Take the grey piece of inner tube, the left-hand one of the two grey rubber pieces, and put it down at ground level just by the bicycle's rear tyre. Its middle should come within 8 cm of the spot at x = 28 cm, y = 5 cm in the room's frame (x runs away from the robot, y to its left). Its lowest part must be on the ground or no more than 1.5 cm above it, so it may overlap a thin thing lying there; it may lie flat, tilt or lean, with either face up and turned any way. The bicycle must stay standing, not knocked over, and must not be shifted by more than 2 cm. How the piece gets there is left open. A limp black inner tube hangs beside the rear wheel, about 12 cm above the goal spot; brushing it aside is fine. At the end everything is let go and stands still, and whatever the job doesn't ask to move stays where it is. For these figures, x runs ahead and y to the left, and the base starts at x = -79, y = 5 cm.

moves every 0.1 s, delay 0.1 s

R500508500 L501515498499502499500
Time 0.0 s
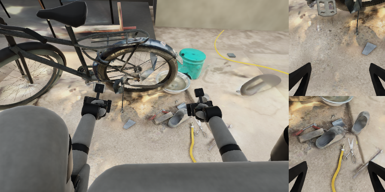C546 R586661388512568572598479504089e578605272 L445656387485565574598522500089e458604270

R500515501 L498530495498503499500
R500520500 L498540492496504499500
R500518501 L499538492496505500500
R500516503 L500535494497505500500
R499516504 L500531498498505499500
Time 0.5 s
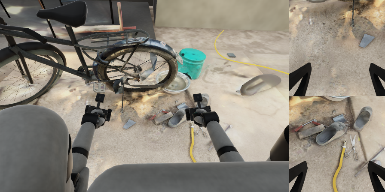C546 R587672386512569571598479504089e576605274 L445674383492569572598519492089e459603272

R499516503 L501532498497505499500
R500516503e489499510 L499533497497504499500
R501516504e489498512 L500532498498504499500
R498517504 L499530500498504499500
R496516504 L502529501498505498500
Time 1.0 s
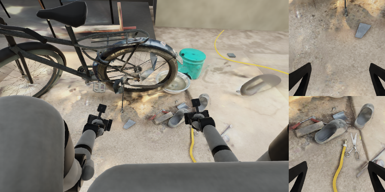C546 R587681386512570571598479504089e573605277 L446693378500574567597515483089e462600282

R499519503 L502532502499505498500
R499523501 L500538498498504499500
R500525501 L503540494497504499500
R500520498 L507528498498503498500
R499521498 L506528498498503498500
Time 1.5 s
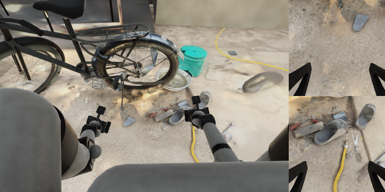C546 R587675388513568572598478503089e573604277 L447694379508575565596512474089e465594289

R498513500 L498521498
R497517500 L499527495498502500500
R497513499 L498521497
R497518498 L498526495498503500500
R497514498 L498520497
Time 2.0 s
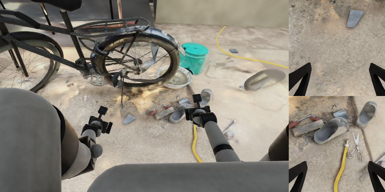C546 R587672388513568572598478503089e574605275 L449695378512576563595510471089e466595289

R497518499 L499526494498502500500e503523500
R497514499 L496521497
R498518499e496526497 L499526495498502499500
R497514500e496522497 L500521497498502499500
R498519499 L500526495498503499500
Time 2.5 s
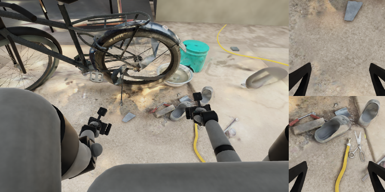C546 R586669388512569572598479504089e574605274 L448696376515578561594508467089e466595289

R500512499 L499520497
R500516500 L498525495498503500500
R499513499 L497521497
R500518499 L498526495498503500500
R500513499 L498521498
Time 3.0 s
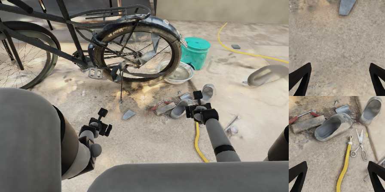C546 R586665388513568572598478503089e574606273 L450697375519579558593505463089e465595289

R499517499 L498526495498503500500
R499513500 L498520498
R499518499 L498525495498503500500
R500513499 L497519498
R499517499 L498526495498503501500
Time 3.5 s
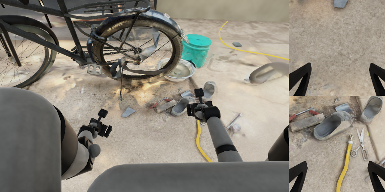C546 R587661388513568572598478503089e575606272 L450698373523580556591502459089e464595288

R499514499 L497520498498503500500
R498516499 L498525497498503499500
R499514499 L496521497
R498515500 L496522497499502501500
R498516499 L496522496
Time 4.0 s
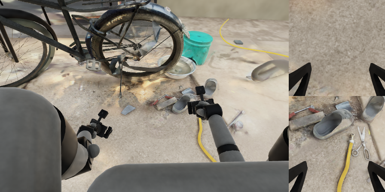C546 R587657388513568572598478503089e576606271 L451698371527581552589500455089e464594288

R498514500 L496521497499501501500
R498513499 L497518497
R498511499 L498515497499501500500
R498509499 L497513497
R498508499 L497511498
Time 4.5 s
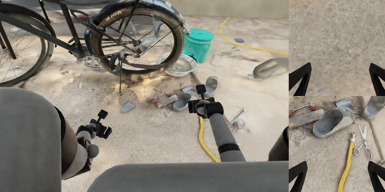C546 R587654388513568572598478503089e576606271 L450698371528581551589499454089e463594288

R498508500 L497511498
R498508499 L497510498499501501500
R498507499 L498510497
R498505500 L498507497
R498504500 L497505498
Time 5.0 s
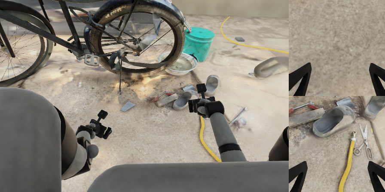C546 R587653388513568572598478503089e576606271 L451698371528581551588499453089e463594288

R498503500 L497502499
R498502500 L497502499
L497500500e502504497
L496498503e503505496
L494501499e506504499
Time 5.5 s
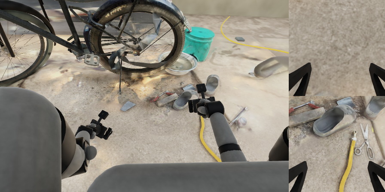C546 R587654388513568572598479503089e576606271 L451697372528581551588500452089e462594288

L497506493e507502501
L505506495e508502501
L504503498e508502502
Le508501502
Le507501502
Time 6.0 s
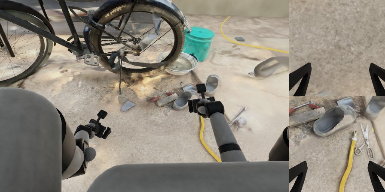C546 R587653388512568572598479503089e576606271 L449698371527582551588500453089e461595287

Le508501503
Le508501503
Le508501503
Le508501503
B505501497
B510501494
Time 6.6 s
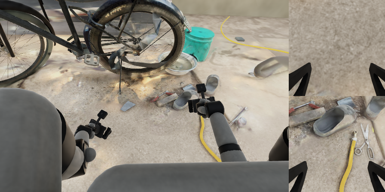C546 R587653388512568572598479503089e576606272 L450698370528582550588499453089e462595288

B515502492
B518502491
B519503491
B519503491
B519503490
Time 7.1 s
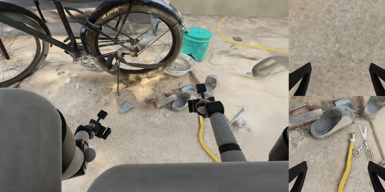C546 R586653388512569572598479504089e577606271 L450698370528582550588499453089e461595287

B519503490
B519503490
B519503491
B519504491
B519504490
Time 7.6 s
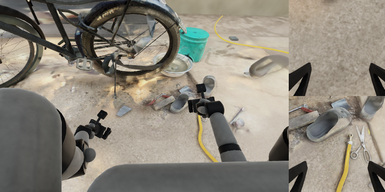C546 R586653388512569572598479504089e576606271 L450698370528582550588499453089e461595287

B520504490
B520503490
B520503491
B519503491
B519503491
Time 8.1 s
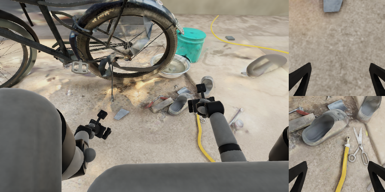C546 R586653388512569572598479504089e576606271 L450698370528582550588499453089e461595287

B519503490
B519503490
B519503490
B519503490
B519503491
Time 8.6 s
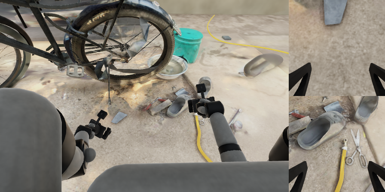C546 R586653388512569572598479504089e576606271 L450698370528582550588499453089e461595287

B519503491
B519504491
B519504490
B519504490
B519503490
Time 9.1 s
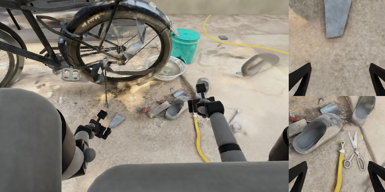C546 R586653388512569572598479504089e577606271 L450698370528582550588499453089e461595287

B519503490
B519503490
B519503491
B520503491
B520503491
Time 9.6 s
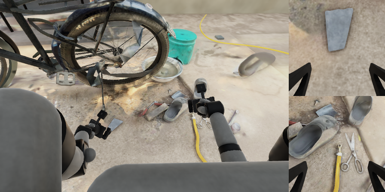C546 R586653388512569572598479504089e576606271 L450698370528582550588499453089e461595287

B520503490
B519503490
B519503490
B519503490
B519502491
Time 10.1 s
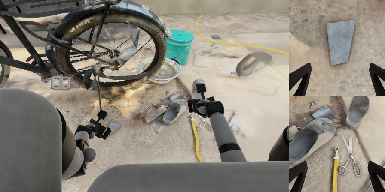C546 R586653388512569572598479504089e576606271 L450698370528582550588499453089e461595287

B519502491
B519502491
B519502490
B515502493
B510501496
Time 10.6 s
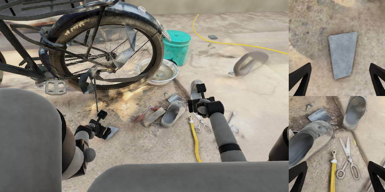C546 R586653388512569572598479504089e577606271 L450698370528582550588499453089e461595286

B505500498
hold
hold
hold
L506513502
L510523503500499499500
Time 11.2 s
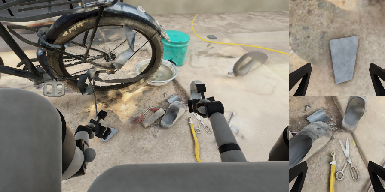C546 R587652388513569572598479503089e577607271 L449699370527582550588500453089e462596287

R500503500 L510521503
R500506499 L511522502
L505520502
R499497501 L503519502500499500500
L504517502
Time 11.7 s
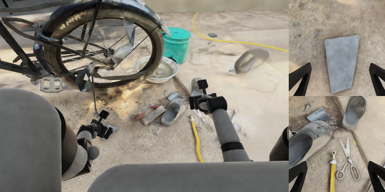C546 R586646387512569571598479504089e578605271 L452699371527582551589499454089e464594288

R500497500 L503511502
R500496500 L501509502
R500496500 L500509502
R501496501 L500509502
R501498500 L500510502
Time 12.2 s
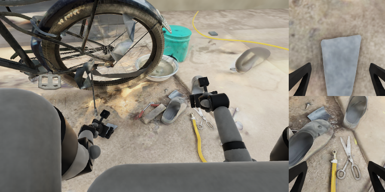C546 R586642387512569571598479504089e578605271 L453699371527582551589499454089e465595288

R501498500 L500509502
R501498501 L501507501
L501505500
R501498499 L500503500
R500498500
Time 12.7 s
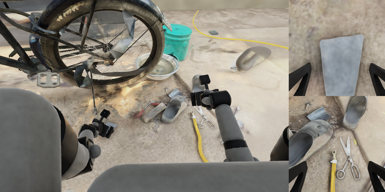C546 R586639387512569571598479504089e579605271 L453699372527582551589499454089e465595288

hold
hold
hold
hold
L500502501500500500494
L500503500500500500494
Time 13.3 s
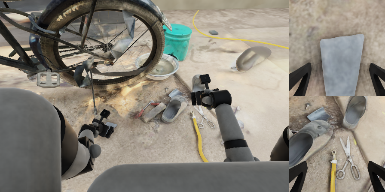C546 R586638387512569571598479504089e579605271 L453699372527582551589499455087e465595289

L501504500500500500488
L500504499500500500491
L500504499500500500488
L500503499500500500488
L500502499500500500488
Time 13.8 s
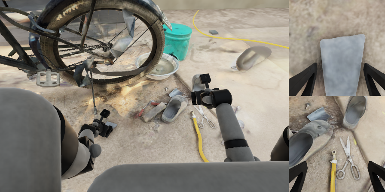C546 R586637387512569571598479504089e579605271 L453698372527582551589499455064e465595289

L500501499500500500488
L500501499500500500488
L500501499500500500488
L500501499500500500488
L500501500500500500488
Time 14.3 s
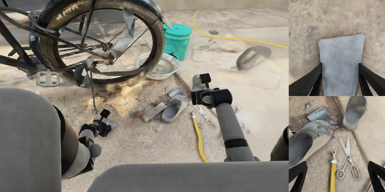C546 R586637387512569571598479504089e579605272 L453698372527582551589499455052e465595289

L500500500500500500494
L500500500500500500494
L499493500500500500494
L500486500500500500504
L500479496500494500500
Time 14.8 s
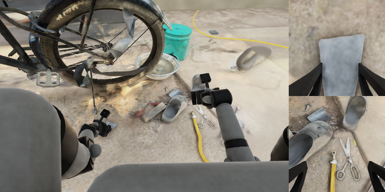C546 R586638388512568572598479504089e579606271 L455699372527582551589498455052e465598286

Re500500499 L501482495500493500500e503539442
Re500505500 L488473492500486503500e515565412
R499505499 L489473486501485502500e521569406
R499503500 L499488462497485499500e521553420
L505499456496488498500e519536439
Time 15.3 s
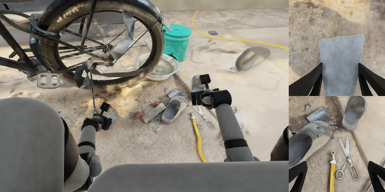C546 R586639387512569571598479504089e579605272 L453690371517581556595501470052e468603275

L506503469497492498500e514520464
L506503486499495499500
L503496496501496500500
L502496495501496500500
L502500494500497500500
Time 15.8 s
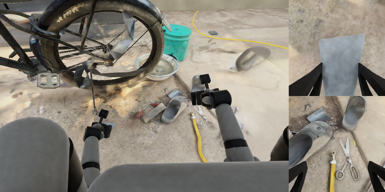C546 R586639388512569572598479504089e579605272 L454689366513581557597500477052e472610263

L502506492
L501504496
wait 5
B506502497
B510504495
B514506493
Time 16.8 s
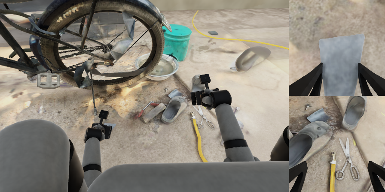C546 R586639388512569572598479504089e579605272 L455690364513582556598499479052e473611262

B517507492
B518508491
B518508491
B518508491
B518508491
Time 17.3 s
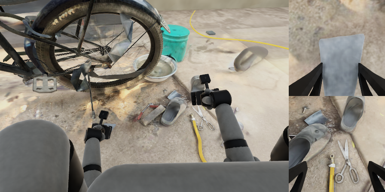C546 R586639388512569572598479504089e579605272 L455690363513582556598499479052e474611262

B518508491
B518509491
B518509491
B518509491
B517509491
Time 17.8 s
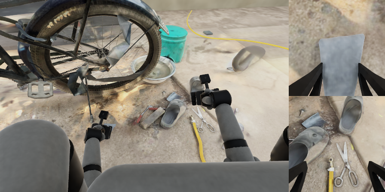C546 R586639388512569572598479504089e579605272 L455690363513582556598499479052e474611262

B517508491
B517508491
B518508491
B518508491
B518509491
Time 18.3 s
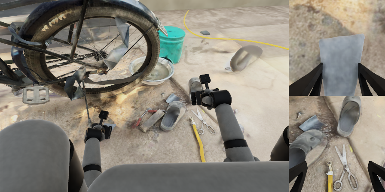C546 R586639388512569572598479504089e579605272 L455690363513582556598499479052e473611262

B518509491
B518509491
B518509491
B518508491
B518508491
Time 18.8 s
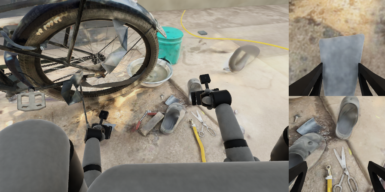C546 R586639388512569572598479504089e579605272 L455690363513582556598499479052e474611262

B517508491
B517508491
B517509491
B518509491
B518509491
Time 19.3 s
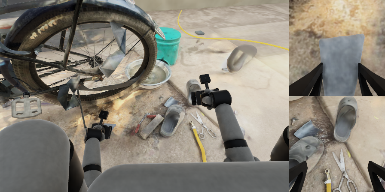C546 R586639388512569572598479504089e579605272 L455690363513582556598499479052e474611262

B518509491
B518508491
B518508491
B517508491
B517509491
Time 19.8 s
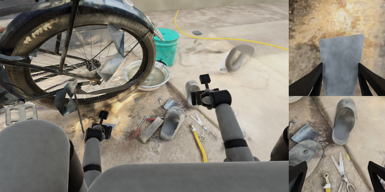C546 R586639388512569572598479504089e579605272 L455690363513582556598499479052e473611262

B517509491
B518509491
B518509491
B518509491
B518508491
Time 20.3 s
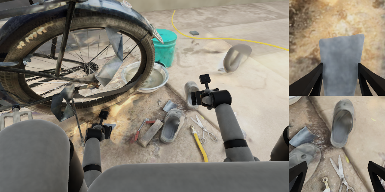C546 R586639388512569572598479504089e579605272 L455690363513582556598499479052e474611262

B517508491
B517508492
B517508492
B518509491
B518509491
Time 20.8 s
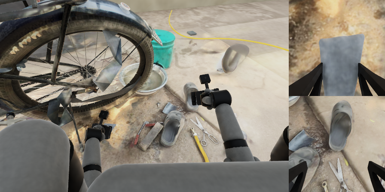C546 R586639388512569572598479504089e579605272 L455690363513582556598499479052e473611262

B518509491
B518509491
B517509491
B517508491
B517508491
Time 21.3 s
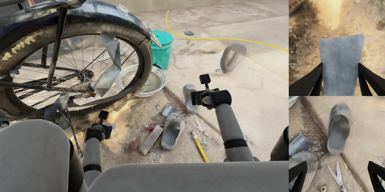C546 R586639388512569572598479504089e579605272 L455690363513582556598499479052e474611262

B517508491
B518508491
B518508491
B518508491
B518508491
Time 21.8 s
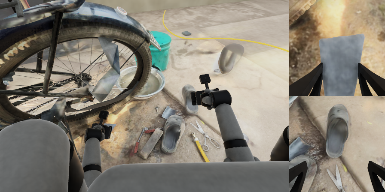C546 R586639388512569572598479504089e579605272 L455690363513582556598499479052e474611262

B518508491
B518508491
B518508491
B518508491
B518508491
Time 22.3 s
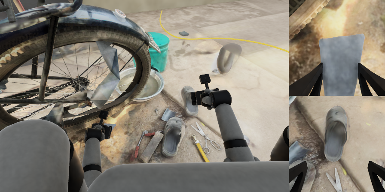C546 R586639388512569572598479504089e579605272 L455690363513582556598499479052e474611262

B518507491
B518507491
B518507491
B518507491
B518508491
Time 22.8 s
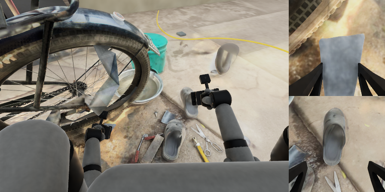C546 R586639388512569572598479504089e579605272 L455690363513582556598499479051e474611262

B518508491
B518508491
B514505494
B509503497
B505501499
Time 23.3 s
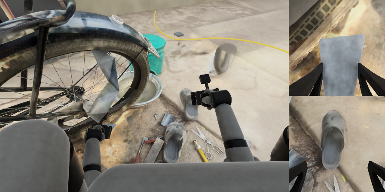C546 R586639388512569572598479504089e579605271 L455690363513582556598499479051e474611261

hold
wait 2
L510506504
L517510507
L519510506
L513508508
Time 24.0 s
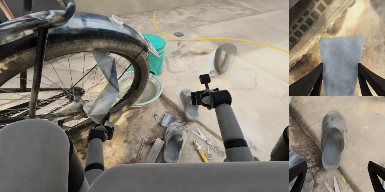C546 R586639388512569572598479504089e579605272 L460694364513582555598498479051e475610264

L507509507
L507509506
L506508504
L503507504
L500503504
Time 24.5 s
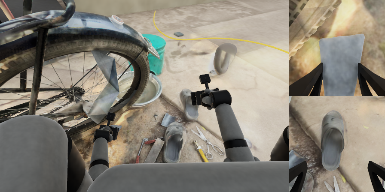C546 R586639388512569572598479504089e579605272 L464698366513582556598499478051e476609268

L499503503
L499506502
L499508502
L498505502
L498501503
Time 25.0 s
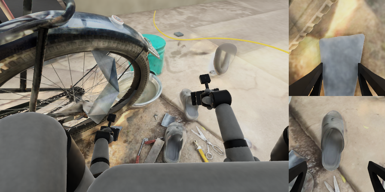C546 R586639388512569572598479504089e579605272 L464701366513582556598499478051e476608271

L498500502
hold
hold
hold
hold
hold
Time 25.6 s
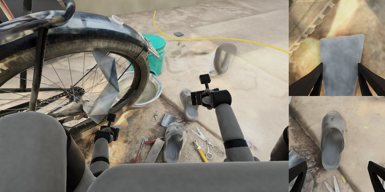C546 R586639388512569572598479504089e579605272 L464700366513582556598499479051e476608271

L500501501500499500524
L500501501500499500524
L501501501500500500516
hold
hold
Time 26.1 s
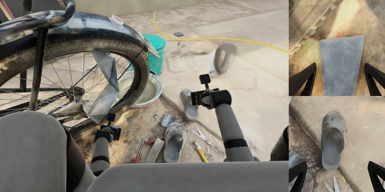C546 R586639388512569572598479504089e579605272 L464700367513582556598499479073e477608271

hold
hold
L500491496500500500516
L501482493500500500516
L506470484500501499510
L507470468
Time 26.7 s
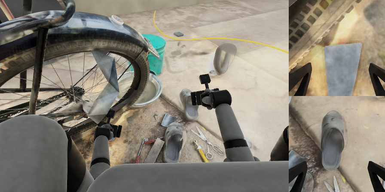C546 R586639388512569572598479504089e579605272 L464690368512580558598500480088e478610264

L506473456
L508476453
L507491468
L504502484
L504506494
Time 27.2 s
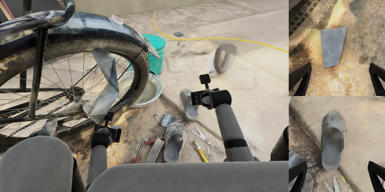C546 R586639388512569572598479504089e579605272 L466680353512581557598499480088e479613246

L503503497
L503502498
L503502498
L503502498
L502502499
hold
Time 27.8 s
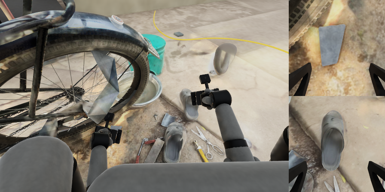C546 R586639388512569572598479504089e579605272 L466680353513582556598499480088e479613246

hold
hold
hold
hold
hold
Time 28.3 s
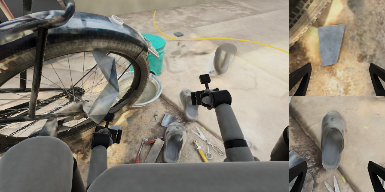C546 R586639388512569572598479504089e579605272 L466680353513582556598499480088e479613246

hold
hold
hold
hold
hold
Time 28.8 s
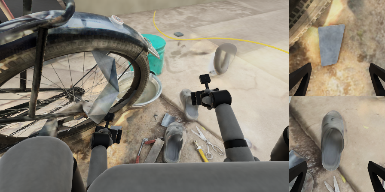C546 R586639388512569572598479504089e579605272 L466680353513582556598499480088e479613246

hold
hold
hold
hold
hold
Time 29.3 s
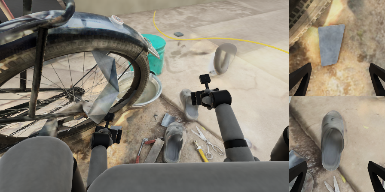C546 R586639388512569572598479504089e579605272 L466680353513582556598499480088e479613246

done
